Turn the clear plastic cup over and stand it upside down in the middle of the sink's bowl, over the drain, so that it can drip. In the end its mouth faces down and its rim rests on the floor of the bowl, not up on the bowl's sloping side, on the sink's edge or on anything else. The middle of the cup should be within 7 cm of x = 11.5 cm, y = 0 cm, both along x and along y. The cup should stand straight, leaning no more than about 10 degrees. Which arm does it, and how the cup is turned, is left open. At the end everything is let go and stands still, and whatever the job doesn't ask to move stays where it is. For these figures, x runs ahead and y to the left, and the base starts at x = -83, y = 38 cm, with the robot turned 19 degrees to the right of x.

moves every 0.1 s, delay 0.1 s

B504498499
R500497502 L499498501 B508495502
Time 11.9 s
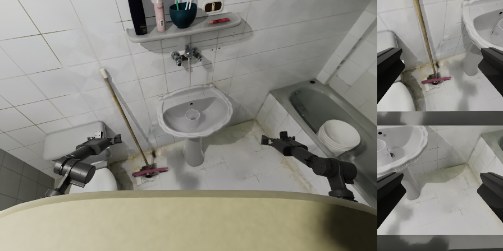C555 R601692368500567574600498503078e606636234 L400692370502566575600496500079e392636235 E500554

R501497502 L499497501 B513493504
R500497502 L499498501 B516491505
R500497502 L499498502 B517490505
R501497502 L499498501 B517490505
R500498501 L500498501 B517490506
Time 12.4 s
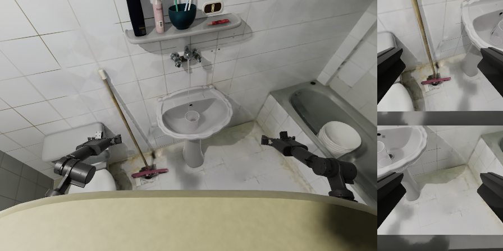C555 R601692368500567574600498503078e605636233 L400692369502567575600496500079e392636234 E500554

B517490506
B517490506
B516490506
B516490506
B516490506
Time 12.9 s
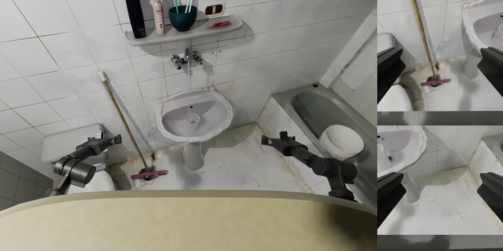C555 R601692368500567574600498503078e605636233 L400692369502567575600496500079e392636234 E500554

B517490506
B517490506
B517490506
B517490506
B517490506
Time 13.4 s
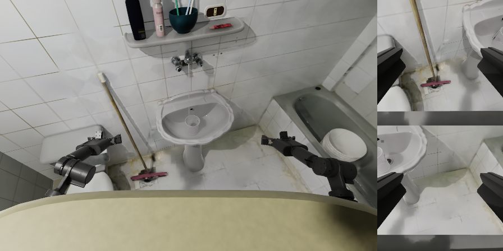C555 R601692368500567574600498503078e605636233 L400692370502567575600496500079e392636234 E500554

B517490506
B517490506
B516490506
B516490506
B516490506
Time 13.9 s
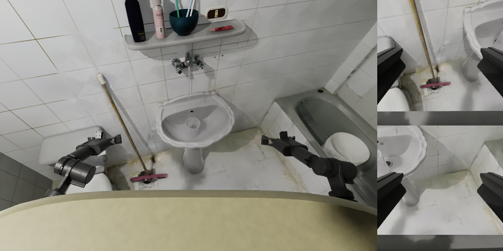C555 R601692368500567574600498503078e605636233 L400692370502567575600496500079e392636234 E500554

B517490506
B517490506
B517490506
B517490506
B517490506
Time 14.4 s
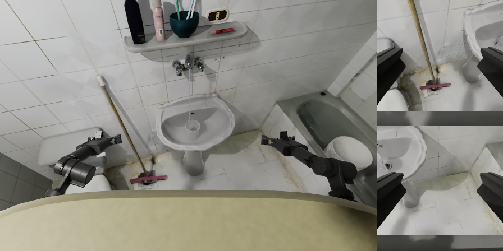C555 R601692368500567574600498503078e605636233 L400692370502567575600496500079e392636234 E500554

B517490506
B517490506
B516490506
B516490506
B516490506
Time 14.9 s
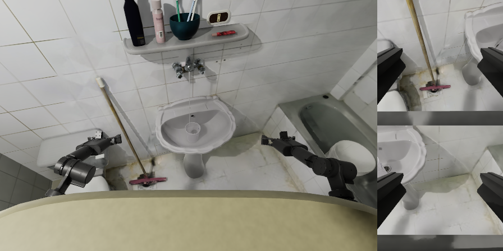C555 R601692368500567574600498503078e605636233 L400692370502567575600496500079e392636234 E500554

B517490506
B517490506
B517490506
B517490506
B516490506
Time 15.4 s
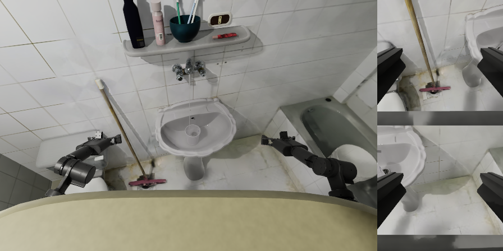C555 R601692368500567574600498503078e605636233 L400692370502567575600496500079e392636234 E500554

B516490506
B516490506
B517490506
B517490506
B517490506
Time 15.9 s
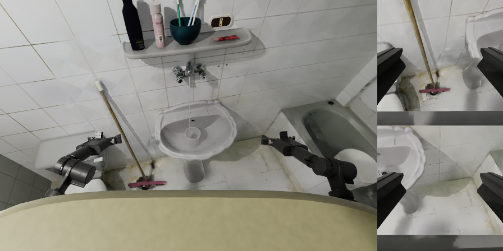C555 R601692368500567574600498503078e605636233 L400692370502567575600496500079e392636234 E500554

B517490506
B517490506
B517490506
B517490506
B516490506
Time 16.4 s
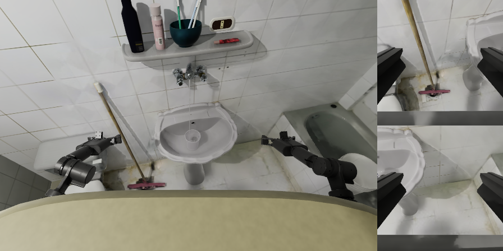C555 R601692368500567574600498503078e605636233 L400692370502567575600496500079e392636234 E500554

B516490506
B516490506
B517490506
B517490506
B517490506
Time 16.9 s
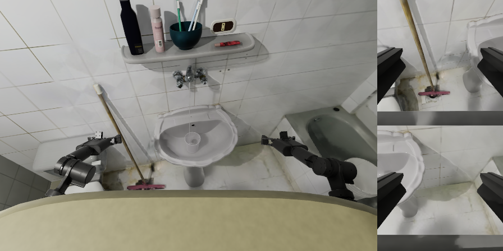C555 R601692368500567574600498503078e605636233 L400692370502567575600496500079e392636234 E500554

B517490506
B516490507
B516490506
B516490506
B517490506
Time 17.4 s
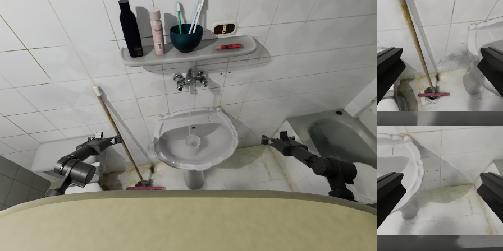C555 R601692368500567574600498503078e605636233 L400692370502567575600496500079e392636234 E500554

B517490506
B517490506
B517490506
B516490506
B516490506
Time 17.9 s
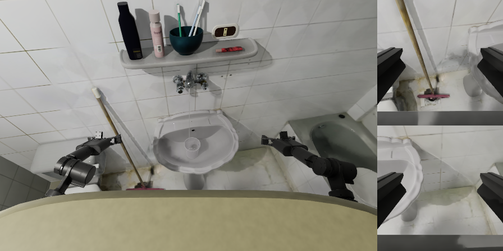C555 R601692368500567574600498503078e605636233 L400692370502567575600496500079e392636234 E500554

B516490506
B517490506
B517490506
B517490506
B517490506
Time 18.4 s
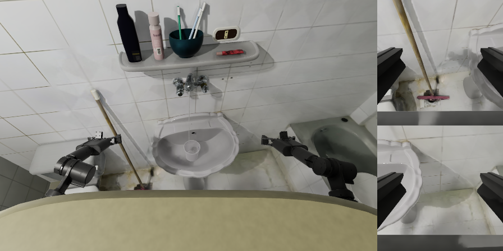C555 R601692368500567574600498503078e605636233 L400692370502567575600496500079e392636234 E500554

B516490506
B516490506
B516490506
B517490506
B517490506
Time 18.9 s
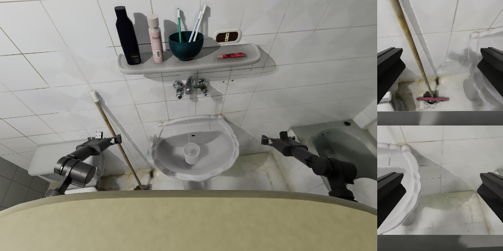C555 R601692368500567574600498503078e605636233 L400692370502567575600496500079e392636234 E500554

B517490506
B517490506
B516490506
B516490507
B516490506
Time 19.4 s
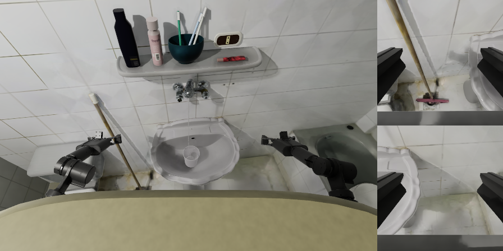C555 R601692368500567574600498503078e605636233 L400692370502567575600496500079e392636234 E500554

B517490506
B517490506
B517490506
B517489506
B516489506
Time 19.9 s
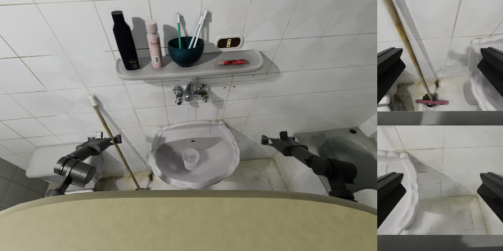C555 R601692368500567574600498503078e605636233 L400692370502567575600496500079e392636234 E500554

B516489506
B516490506
B516490506
B517490506
B517490506
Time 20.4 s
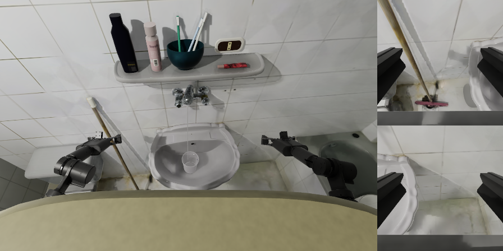C555 R601692368500567574600498503078e605636233 L400692370502567575600496500079e392636234 E500554

B517490506
B517490506
B516490506
B516490506
B516490506
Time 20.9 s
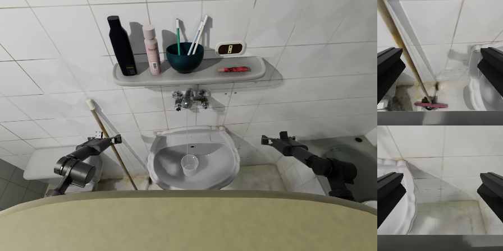C555 R601692368500567574600498503078e605636233 L400692370502567575600496500079e392636234 E500554

B516490506
B517490506
B517490506
B517490506
B517490506
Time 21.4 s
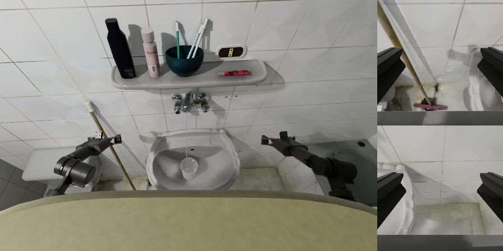C555 R601692368500567574600498503078e605636233 L400692370502567575600496500079e392636234 E500554

B516490506
B516490506
B516490506
B516489506
B516489506
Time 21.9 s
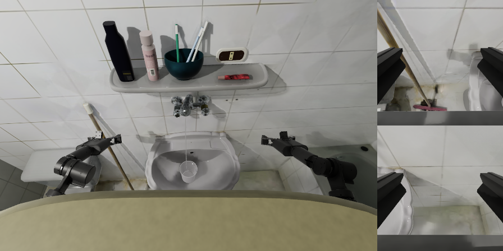C555 R601692368500567574600498503078e605636233 L400692370502567575600496500079e392636234 E500554

B517489506
B517490506
B517490506
B516490507
B516490506
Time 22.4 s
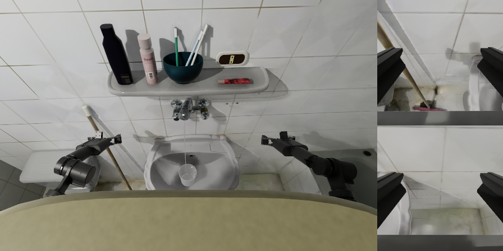C555 R601692368500567574600498503078e605636233 L400692370502567575600496500079e392636234 E500554

B516490506
B516490506
B517490506
B517490506
B517490506
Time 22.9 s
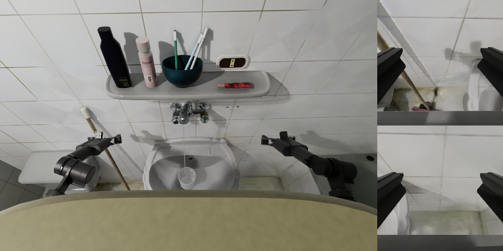C555 R601692368500567574600498503078e605636233 L400692370502567575600496500079e392636234 E500554

B516490506
B516489506
B516489506
B516489506
B517490506
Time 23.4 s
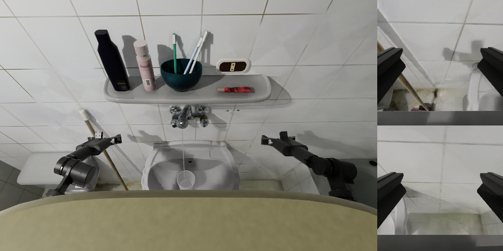C555 R601692368500567574600498503078e605636233 L400692370502567575600496500079e392636234 E500554

B517490506
B517490506
B512492505
B507495503
hold
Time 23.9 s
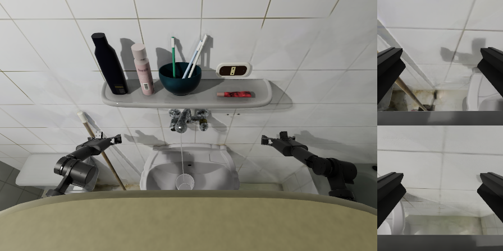C555 R601692368500567574600498503078e605636232 L400692370502567575600496500079e392636234 E500554

hold
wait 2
R500505501505500500500 L498503500505500500500
R500511502509499500500 L497506501509501500500
R499514500510499500500 L497509500510501500500
R499508501508500500500 L498506500508500500500
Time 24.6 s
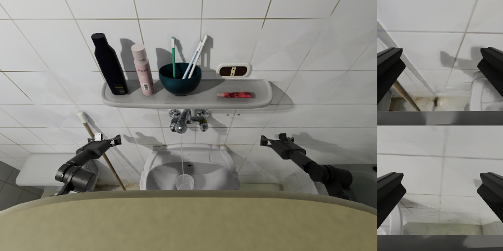C555 R600694370499559581600497503078e607636230 L399693370503559581600496499079e393636230 E500554

R498509501507499501500 L500506500507501500500
R497511502508498501500 L501507501508502500500
R498512501508498500500 L500508501508502500500
R497511502509498500500 L500507502509502500500
R496511502508497500500 L502507502508502499500
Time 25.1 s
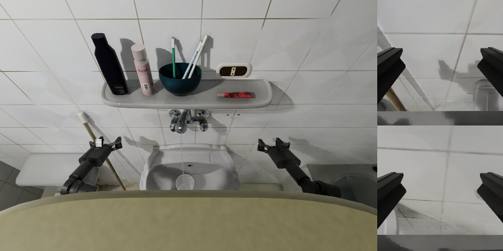C555 R599701370496547588600498505078e616633229 L398697371505546589600496496079e398636227 E500554

R495510503507496500500 L503507501507503499500
R494512502507496500500 L503508501507504500500
R494510503507497500500 L503507502507503500500
R495507502506497500500 L502505502506502499500
R495507502506496501500 L503506502505503499500
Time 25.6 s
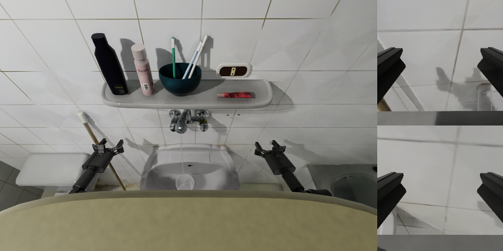C555 R597708371490533594599498511078e621630242 L400702371512533594599496489079e399636231 E500554

R492509502505495501500 L504507502505504499500
R491509503505495500500 L504506501506505499500
R491509502506496500500 L505507501506505500500
R492509502506496500500 L505507501505504500500
R492504502503497500500 L502502502503502499500
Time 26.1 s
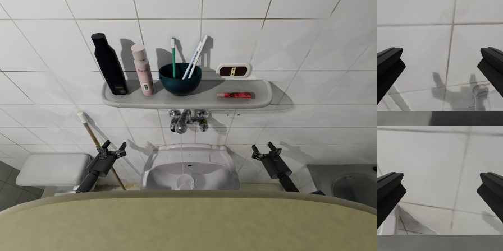C555 R594713371484525595598497518078e615630254 L403706371520524595598497481079e396636238 E500554

R491498502 L500499502
R494503501502497501500 L503503501502503500500
R492508501504495501500e498518506 L506507500504505499500
R490513501505494501500e499524504 L506510500504505499500
R490512501505494502500 L506510500504505500500
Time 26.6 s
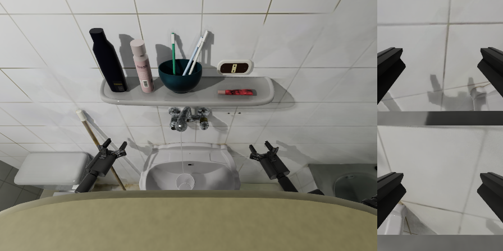C555 R588710372475519595597498525078e608628263 L405702372526518595597496474079e392635242 E500554

R491512500505495501500 L507511499504505500500
R494511499503496501500 L505509500503504499500
R493511499502495501500 L505508499502504499500
R490510500503495501500 L507508499503505500500
R489510500503494501500 L508510499503506500500
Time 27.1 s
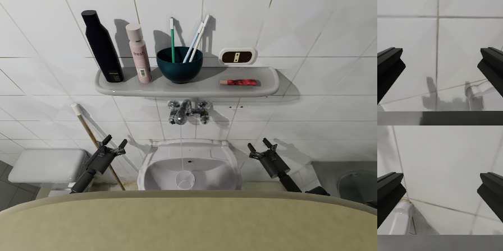C555 R585705371468513594594499533078e609628264 L408695372533512593594497467079e388635241 E500554

R490511499503494501500 L508510499503506499500
R490511499503494501500 L508510498503506499500
R492509499502495501500 L506508499502505500500
R492508499502496501500 L506508499502505500500
R489509499502494501500 L508507498502506499500
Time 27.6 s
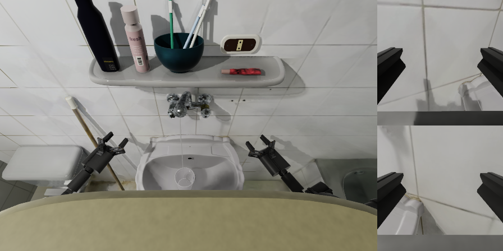C555 R579698371458508590591499542078e611627264 L412689371543507590590497457079e383634242 E500554

R488510498502493501500 L509508498502506499500
R489510499502494501500 L509509499502506500500
R489510499501494501500 L509509498502506500500
R492507499501495500500 L507507498502505499500
R492507498502495500500e500512505 L507506498501505499500
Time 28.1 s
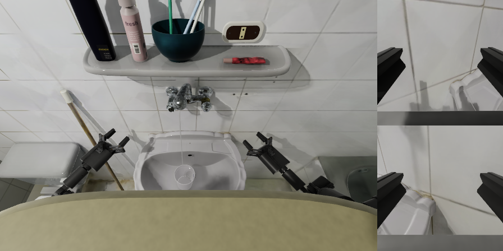C555 R573692370447504585585498553078e613626266 L417684369554503584584497446079e378634244 E500554

R488507498502494501500 L509505498501506500500
R488509497501494501500 L509508497502507500500
R488509497501493501500 L509508497502507499500
R488508497501493501500 L509507498502506499500
R491507498501495501500 L507507497501504500500
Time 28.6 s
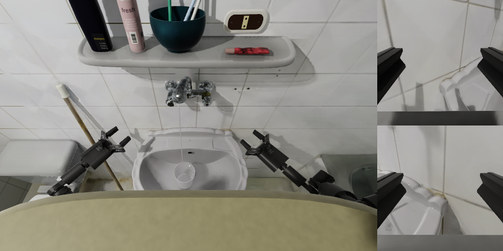C555 R567687369437501578578499563078e614624269 L422677368564500577577498436079e373630248 E500554

R491506498501495500500 L508505497500505500500
R489506496501494500500 L509507496501506500500e492509508
R488506496501494501500 L509507496501507500500
R488507496500493501500 L510507496501507499500
R488508496500493501500 L510506496501506500500
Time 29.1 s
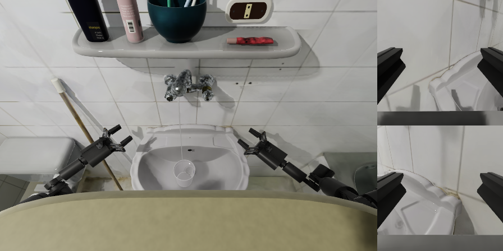C555 R561683367430499571571499570078e615623271 L426673366571499570570498429079e370629251 E500554

R491506497501495500500 L508505497500505500500
R491505497501495500500 L507505497501505500500
R488504496500494501500 L509505496501506500500
R487506495500494500500 L510506494500507500500
R487505495501493500500e504512503 L510504495500506500500e494512505
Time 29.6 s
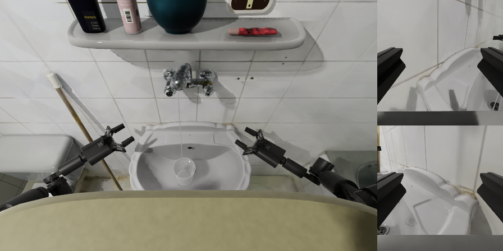C555 R555679365422499562562499578078e615621275 L432669363579498561561498421079e367627256 E500554

R488506495500493500500e506514502 L510506495501506500500
R490504496500495501500 L508505496501505500500
R491504496500495500500 L507503496500505500500
R488504495501494500500 L509503494500506500500
R487504494501494500500 L510505493501507500500
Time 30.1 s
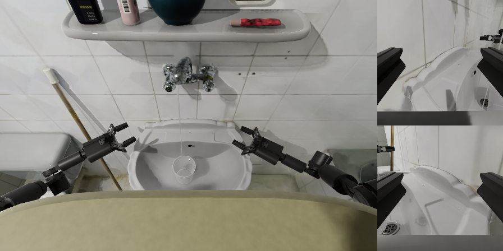C555 R550675363416498554554499584078e614619277 L436666361585498553553498415079e366625259 E500554

R487504494500493501500 L510505493501507500500e497508509
R488503495500493501500 L510503494500506500500e495511505
R490505495500494500500 L509505495500505500500
R490504494500495500500 L509503494501505500500
R488502494500494500500 L510501493501506500500
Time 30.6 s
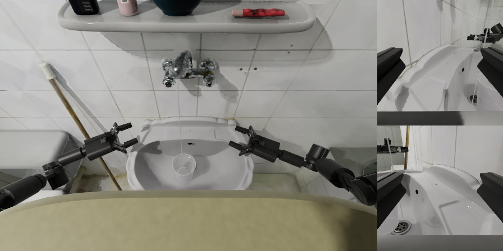C555 R543672359410498544544499590078e613617280 L441662357590498543543499410079e364622264 E500554

R488504493500494500500 L509504493500506501500
R488502493500494500500 L510502493500506501500
R488504493500493500500 L510504491500507500500
R489502493500494500500 L509503493500506500500
R489503492500494499500 L509504493501505501500
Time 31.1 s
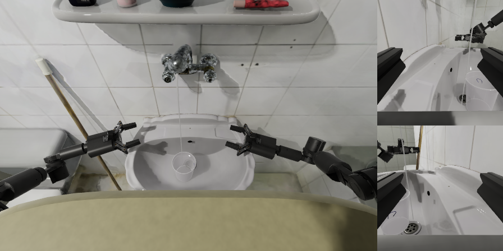C555 R537668356406498534534500594078e611615283 L447658353595498532532499405079e364620267 E500554

R488501492500494499500 L509501492500506501500
R488501493500494500500 L509501491500506500500
R488501492500494500500 L510501492500506500500
R489503492500494500500 L509504492500506501500
R489501492500494500500 L509501492501505501500
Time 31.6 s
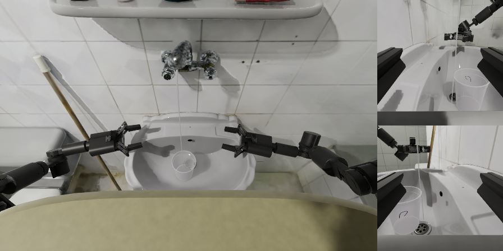C555 R531665351403499523523500597078e609613285 L452656348598499521521499402079e364618272 E500554

R492502494500496499500 L507502494501504500500
R493503494499497498500 L506504494500503502500e503496506
R492505493499496496500 L508507493499504504500
R491505492500496495500 L508508492499504504500e502495506
R492505491500496496500e505504492 L509508492500504504500
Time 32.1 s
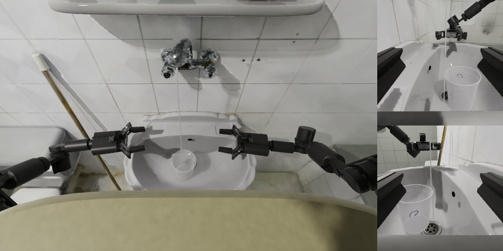C555 R524664348401503514514499599078e609613286 L456657344599503513513500401079e364616274 E500554

R493507489500496496500e500501496 L509509492500505505500
R493506492499497497500e498503495 L506506494500503504500
R496507495500498495500e503503493 L504508496500502504500
R497509495500498493500 L504513496500502506500e500497501
R498509495500499494500e508501492 L505514496500501507500
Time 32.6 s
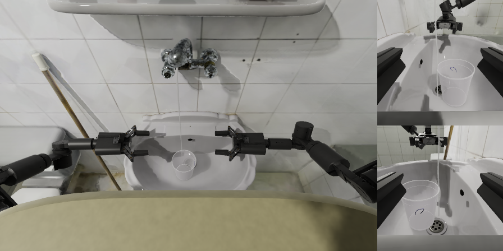C555 R522667344401511508508499600078e614616281 L459661341599511508508501400079e363615275 E500554

R498510495500499494500 L505513496500501507500
R498510494500498493500 L504514495499502506500
R499507496500499495500 L503509497500501504500
R498507497500499495500 L503509498500501505500
R498509495500499494500 L504512497500501506500
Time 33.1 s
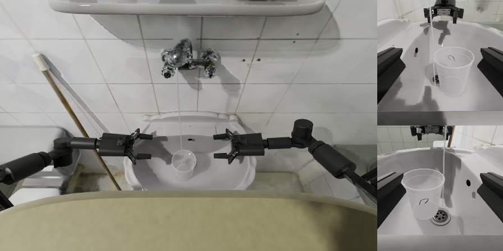C555 R520671341403522506506499600078e619616278 L462667339597522505505501400079e361614275 E500554

R498509495500499494500 L505512496500501506500
R498508497500499494500e501497500 L504511497500501506500
R498508497500499495500 L503510497500502505500
R499507497500499495500 L503509497500501504500
R499505497500499496500 L502507498500501503500
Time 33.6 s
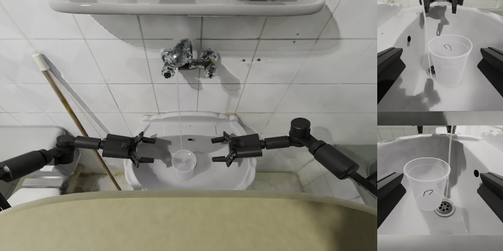C555 R519676339406533504504500600078e622615277 L464673338594533503503501400079e360612277 E500554

R499505497500499497500 L502507498500501503500
R499505498500499497500 L503507499500501504500
R499504498500499497500 L502506498500501504500
R499504498500499497500 L501505499
R499504498 L501506499500500502500
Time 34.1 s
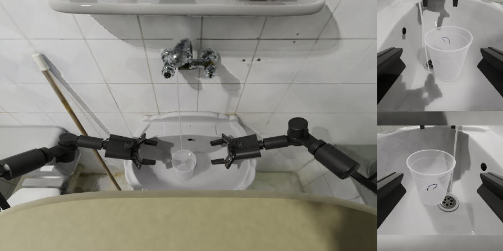C555 R518678337407538502502500600078e623615277 L465677336592538501501500400079e360612278 E500554

R499504499500500498500 L502505499500500503500
R499504498500500497500 L502504498
R499503498 L501504499500501502500
R499503499500499498500 L501504499
R500503499 L501503499500500501500
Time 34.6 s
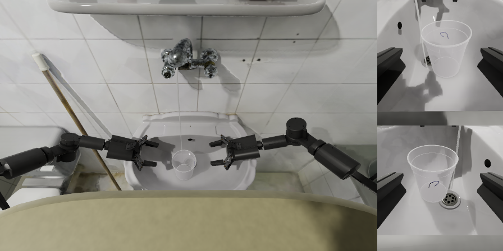C555 R518680336409542501501500600078e624614277 L466679336591542501500500400079e360611278 E500554

R499502499500500498500 L501504499500500502500
R499503499 L501504499
R500503499500499498500 L501504499500501502500e505502500
R500503499 L502504499
R499503499500500498500 L501504500500500502500
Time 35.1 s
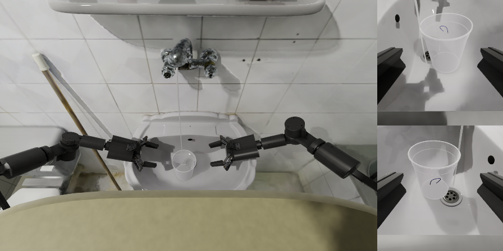C555 R518680336411545500501500600078e624614278 L465681335589545500500500400079e360611278 E500554

R499503498 L501504499
R500503499500499499500 L501503499500501502500
R500502499
hold
hold
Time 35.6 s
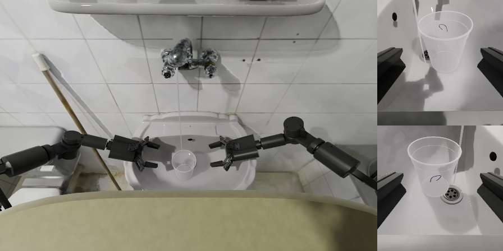C555 R518682336412547500500501600078e624613279 L466682335588547499499500400079e360611279 E500554

hold
R496505500500500498500 L504505499500500502500
R492510499500500496500 L508510499500500503500
R491511498500500496500 L509511499500500504500
R491511498500500496500 L509510498499500504500
R491510499500500496500 L508510499500500504500
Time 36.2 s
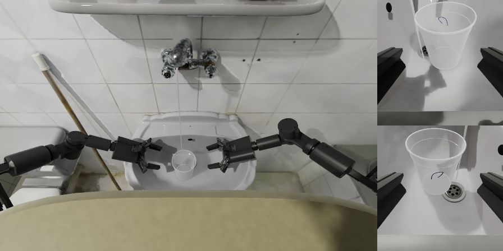C555 R515686335414551500500501600078e622613279 L469686334585552499500499400079e362611280 E500554

R490510498500500496500 L508511499500500505500e510506501
R494507499 L504507499500501503500e508507498
R494507499500499497500 L505506500500501502500
R492510499499500496500 L508509499499500504500
R491510499499500496500 L509510499500500504500
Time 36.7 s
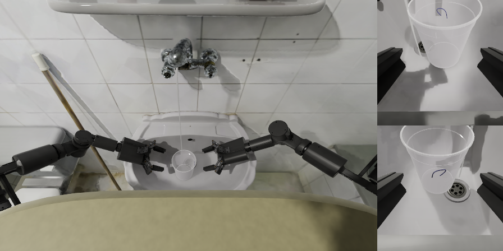C555 R510691334418557499500502600078e618613281 L473691334581559498500498400079e366612282 E500554

R492510499500500496500 L508510499500500504500e510505501
R492509499500500496500 L508509498500500504500e511506500
R492509498500499497500 L507508499500501504500
R493507499500499497500 L506508499500501503500
R494506499 L506506500500500502500
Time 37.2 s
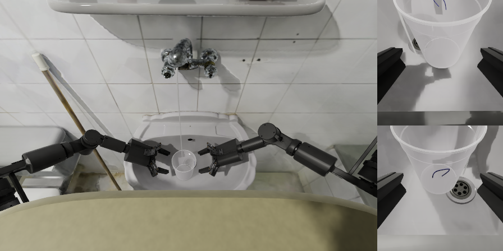C555 R506695333422563498500503600078e613613283 L476695333577563498499497400079e370613283 E500554

R495506500500500498500 L505506500500500502500
R495506500 L504506500500500503500e509506498
R495505499500500498500 L504505499e509507496
R496505499 L504505498500501502500
R496505499500500498500 L503504499
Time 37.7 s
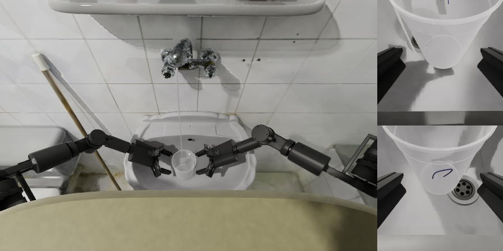C555 R503698333424565498500503600078e609613284 L479699333574567498500497400079e374614284 E500554

R497504499 L503504500500500501500
R497503500500499499500 L503504500
R497504500 L503503500500500502500
R497503500500500499500 L502503500e506505497
R498503500 L502503500e507507495
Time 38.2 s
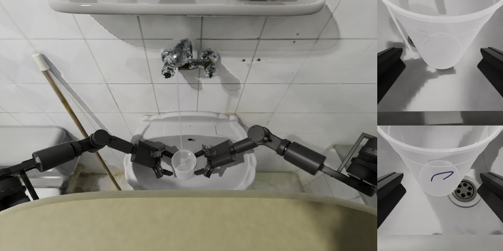C555 R502700333426567498500504600078e607613285 L480700333573569497500496400079e375614285 E500554

R498503499500500498500 L503504499500500501500
R498503499 L502503499
R497503500 L502503499500500501500
R497503500500500499500 L502503500500500502500
R498503500 L502503500
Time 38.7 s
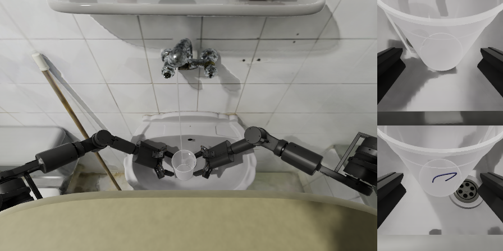C555 R501701332428569497500504600078e605613285 L481701332571570497500496400079e378616284 E500554

R498503500 L502503500e507504498
R498503500500500499500 L502503500500500501500e507504498
R498502499 L502502500
hold
hold
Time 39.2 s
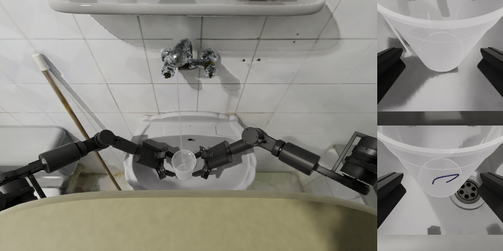C555 R500702332429570497500504600078e604613286 L482702332570571497500497400079e380616284 E500554

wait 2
R500501500500500500495 L500501500500500500495
R500501500500500500495 L500501500500500500495
R500500500500500500495 L500500500500500500495
R500500500500500500495 L500500500500500500495
R500501500500500500495 L500501500500500500495
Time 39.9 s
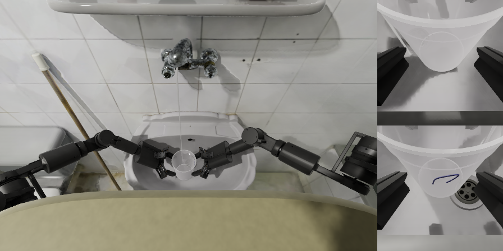C555 R500702332429570497500504600071e604613286 L482703332570571497500496400073e380616284 E500554

R500501500500500500495 L500501500500500500495
R500501500500500500495 L500500500500500500495
R500500500500500500495 L500501500500500500495
R500500500500500500495 L500501500500500500495
R500501500500500500508 L500500500500500500508
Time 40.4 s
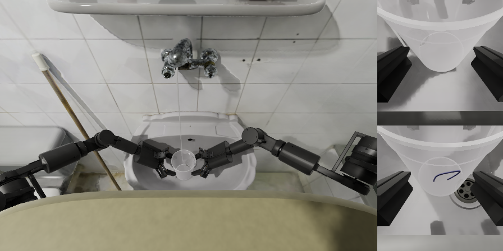C555 R500703332429570497500504600065e604613286 L482703332570571497500496400068e379617284 E500554

hold
hold
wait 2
R498479498500500507500 L503479498500500493500
R496457497500500514500 L505458496500500486500
R500456495503501515500 L504455493503500484500
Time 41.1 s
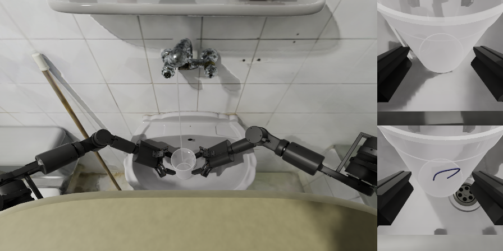C555 R500696332424565498500503600065e608614284 L482697332575566498499497400068e377617281 E500554

R501458492506501515500 L503458491505499484500
R501466491509500513500 L502467491509500487500
R501474492512500510500 L502474491512500490500
R500487495507500505500 L502487494507500495500
R500498498 L501498497
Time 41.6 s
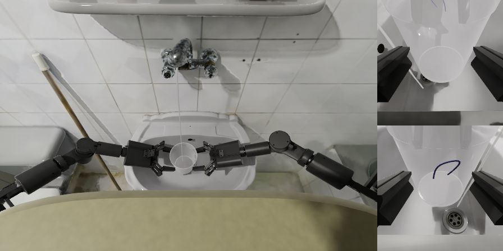C555 R500678328412547506500488599065e622617275 L484678328588547505499513401068e368623267 E500554

hold
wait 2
R500491497507499504500 L502491497507501496500
R500483494515499507500 L502483494514501493500
R501484493516499507500 L502484492515502493500
R501486493516498507500 L502486492516502493500
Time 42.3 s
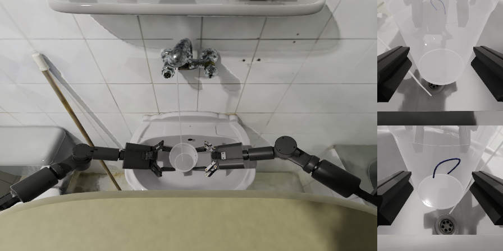C555 R500673327409539511500472596065e625619269 L484673327591540511499528404068e368626260 E500554

R500487493516498506500 L503487493516502493500
R500488494515498506500 L503488493516502494500
R501489494516497505500 L503489494516503494500
R501489495516497505500 L502490494516503495500
R500491495516497505500 L503490495516503495500
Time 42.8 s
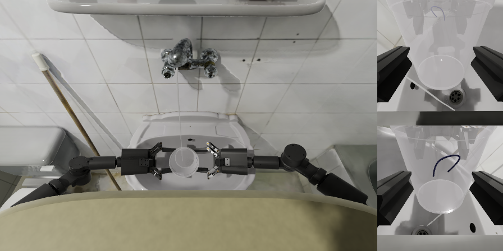C555 R501666324404524517499441581065e626624259 L486666324596524516499558419068e372631249 E500554

R500491496516497505500 L503491495517504496500
R500492496516497504500 L502492496517504496500
R500493496516497504500 L502493496516504496500
R500494497516496503500 L503493496516504497500
R500494497517496503500 L503494497517504497500
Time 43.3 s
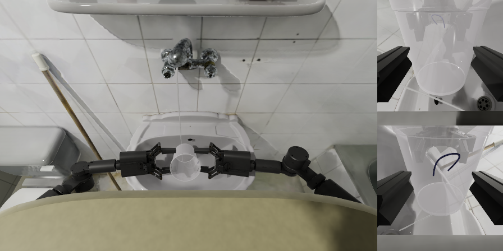C555 R501662322402511516499416555065e621628254 L487661322598511514499584445068e379633246 E500554

R500494497517496503500 L502494498517504497500
R500495498516495503500 L502494498517504497500
R500495498517495502500 L502496498517505498500
R500495498517496502500 L502496499517505499500e502498514
R500496499517496501500 L502496500517504499500
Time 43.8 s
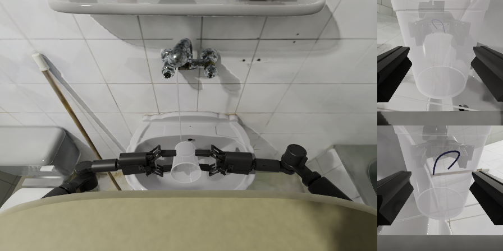C555 R501660321401503510499403526065e616629255 L488659321600504509499596474068e383633249 E500554

R499497499517495501500 L502497499517504499500
R500498500517495501500 L502497500517505499500
R500498500517495500500 L502498500517505500500
R500499500517495500500 L502499501518505500500
R500499500517495500500 L502499501517505500500
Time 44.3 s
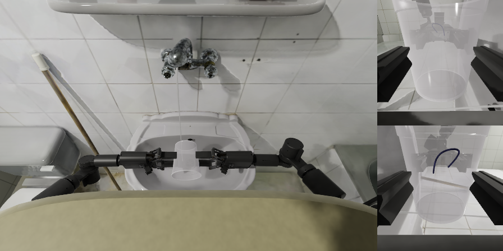C555 R502658321400500502500400492065e612628261 L488658321600501500499600508068e385632257 E500554

R500499501517495499500e498494515 L502499501517505501500
R501501502517496499500 L502501502518505501500
R501501502517496498500 L502501502517504501500
R500501502517495498500 L502501502517504502500
R500503503518495498500 L502503502518505503500
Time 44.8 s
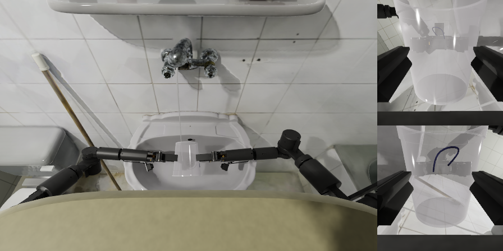C555 R502658322400504493499409459065e610626267 L489658321600504492499591541068e386629265 E500554

R501503503517496498500 L502503503517504503500
R501503504517496497500 L501503504517504503500
R501504504518496497500 L501504504518504503500
R501505504517496497500 L501505505518504503500
R502507505517496496500 L501506505517504504500
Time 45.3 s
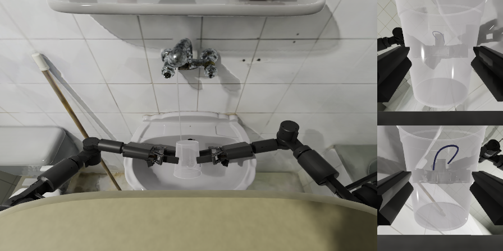C555 R503660324402512488500428430065e609623273 L490660324598514487499572570068e386626271 E500554

R502507506517497495500 L501506506517503504500
R501507506517497495500 L501507506517503504500
R502509506518497495500 L501509506517503505500e493496506
R502510507517497495500 L501510507517503506500e493497505
R502511507516497494500 L500511507516503506500
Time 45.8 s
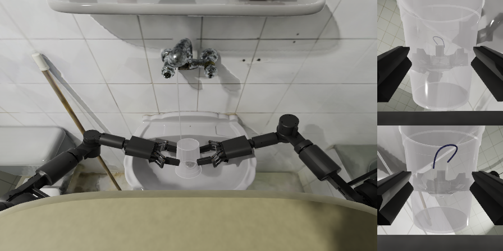C555 R504664327404526487500455410065e610621275 L490665327596527487500544590068e384624274 E500554

R501512508516498494500 L501511508516502506500
R501507505510499497500 L501507505510501504500
R501507504508499496500 L500507504508501504500
R501511507511499495500 L501511506511501505500
R501512507511499495500 L501512506511501505500
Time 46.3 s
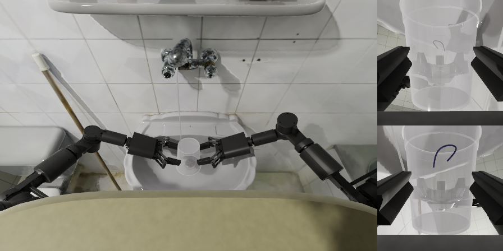C555 R504669331408537492500478402065e611621275 L490669331592538492499521598068e383624274 E500554

R501512506508499495500 L501512506508501505500
R501512506507500495500 L501512506507501505500
R501513506507500495500 L501512506507501505500
R501513506507499495500e503498502 L501513506507501505500
R500507503505499497500e503498503 L501508503505500503500
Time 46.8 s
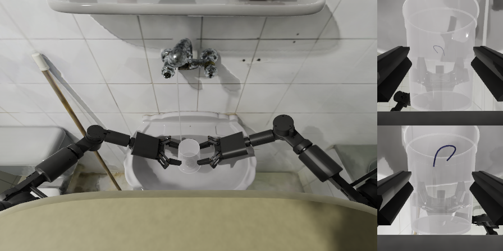C555 R505676334412547497500494400065e612621274 L490676334588548497500506600068e383623275 E500554

R500508503502500497500 L501507503502500503500
R501513504501500495500 L500512503501500505500
R500513504501500495500 L501513504501500505500
R500513504501500495500 L501513504501501505500
R500513504501500495500 L501513504502501505500
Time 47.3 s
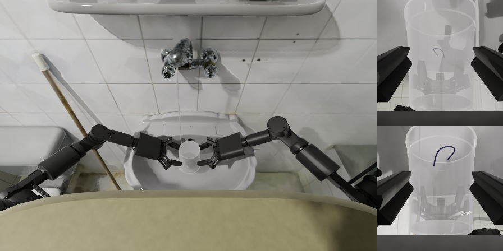C555 R506682336416555499500498400065e611620276 L490682336583555499500502600068e384623276 E500554

R500513505501500495500 L501513505502500505500
R500512504501500496500 L501512504501500504500
R500507503 L501507502
R499507501500500498500 L501507501500500502500
R499509501500500496500 L500509501500500504500
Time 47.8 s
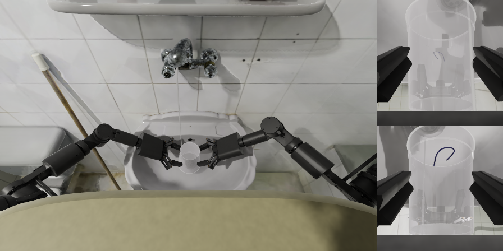C555 R506688338420561500500499400065e608619278 L490688338579561500500500600068e386621279 E500554

R500509501500500497500 L500509501500500504500
R500508501500500498500 L501508501
R499508501500500497500 L501507501500500502500
R499507501 L501506501500500503500e500497506
R500506500500500498500 L501506501
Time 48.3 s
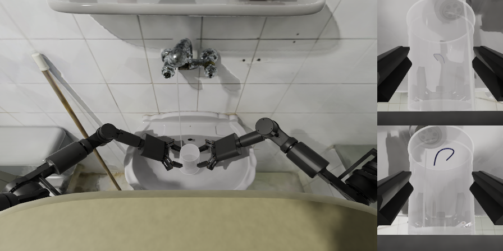C555 R506693338424565500500499400065e606619279 L490693338575566500500500600068e388620281 E500554

R499505501 L501506501500500501500
R499505501500500498500 L500505500500500502500
R499504500 L500504500
R499504500 L501504500
R500504501500500499500 L501504500500500501500
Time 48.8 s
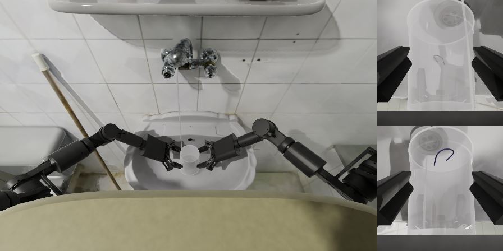C555 R506696338426568500500499400065e604619280 L490696338573568500500500600068e388619282 E500554

R499503501 L501503500
R499503500500500499500 L501503501500500501500
R500504500 L501504500500500502500
R499504500500500499500 L501503500
R499503500 L501503501
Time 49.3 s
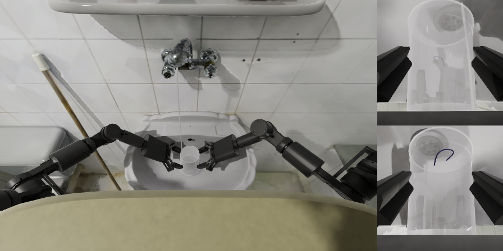C555 R507698339428569500500499400065e603618280 L490698339571570500500500600068e389619283 E500554

R499503501500500499500 L501503500500500501500
R499504501500500498500 L501503500
R499503500 L501504500500501501500
R499502500 L501503500
hold
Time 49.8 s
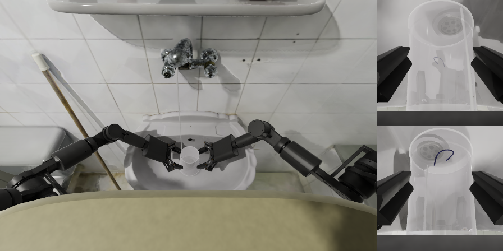C555 R507699339430571500500499400065e602618281 L490700339570571500500500600068e390619284 E500554

hold
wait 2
R499501500 L501501500
R499503500 L501502500
R499502500 L501502500
R499502500 L501502500
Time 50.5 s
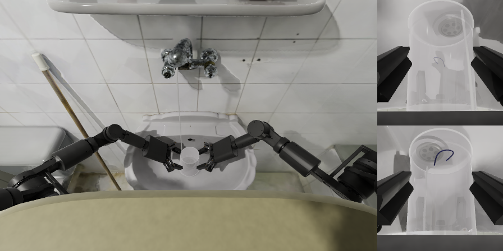C555 R507701339430571500500499400065e601618281 L490701339570572499500501600068e391618284 E500554

R499503500 L501503500
hold
R499501500 L501501500
R499503499 L501502500
R499503499 L501503500
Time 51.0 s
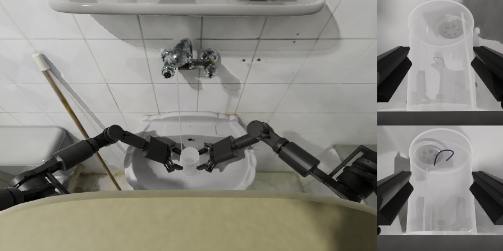C555 R507702339430571500500499400065e600618281 L490702339570572499501500600068e392619284 E500554

R499503500 L501503500
R499503500 L501503500
R499503500 L501502500
R500500500 L500500500
R500500500
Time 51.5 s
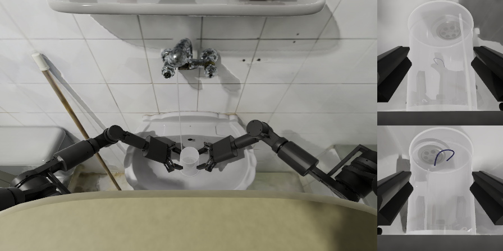C555 R507702340430571500500500400065e600618281 L490702340570571500500500600068e392618284 E500554

hold
hold
R501500500500500500514 L499501499500500500514
R502500500500500500513 L498501499500500500510
R506499500500500500511 L494499500500500500508
R510498500 L490497500
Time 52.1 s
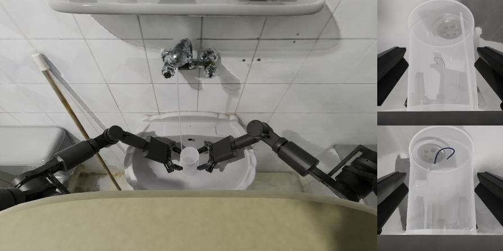C555 R507701340429570500500500400076e602618281 L490701339571571500501500600076e390619283 E500554

R519488498 L482488498
R525478496 L475479496
R532471495 L469471495
R535464494 L466464494
R535462494 L467462494
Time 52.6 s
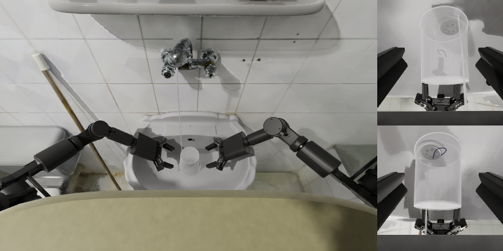C555 R518690338429570500500500400076e614617278 L479690337571571500501500600076e378618281 E500554

R532462494 L469462494
R523473496 L477472495
R516482497 L485482497
R508491498e511493501 L493491499e490493502
R503499500e505496502 L498498500e495496503
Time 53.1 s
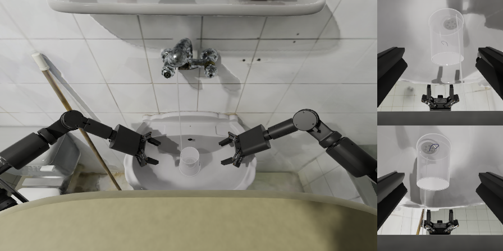C555 R530675335429570500500500400076e629612276 L467675335571571499501500600076e364613279 E500554

hold
hold
hold
hold
hold
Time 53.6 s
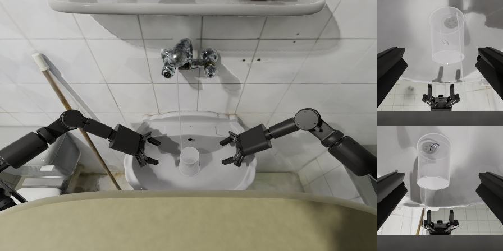C555 R530674335429570500500500400076e631611277 L466674335571571499501500600076e363612279 E500554

hold
hold
hold
hold
hold
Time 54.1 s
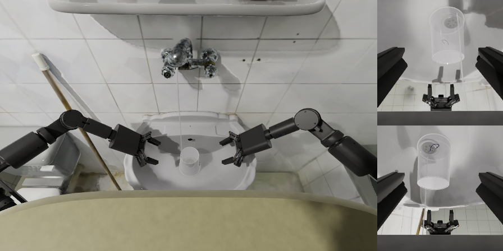C555 R530674335429570500500500400076e631611276 L466674335571571499501500600076e363612279 E500554

hold
hold
hold
hold
hold
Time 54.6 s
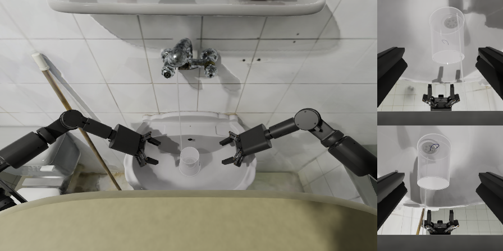C555 R530674335429570500500500400076e631611276 L466674335571571499501500600076e363612279 E500554

done
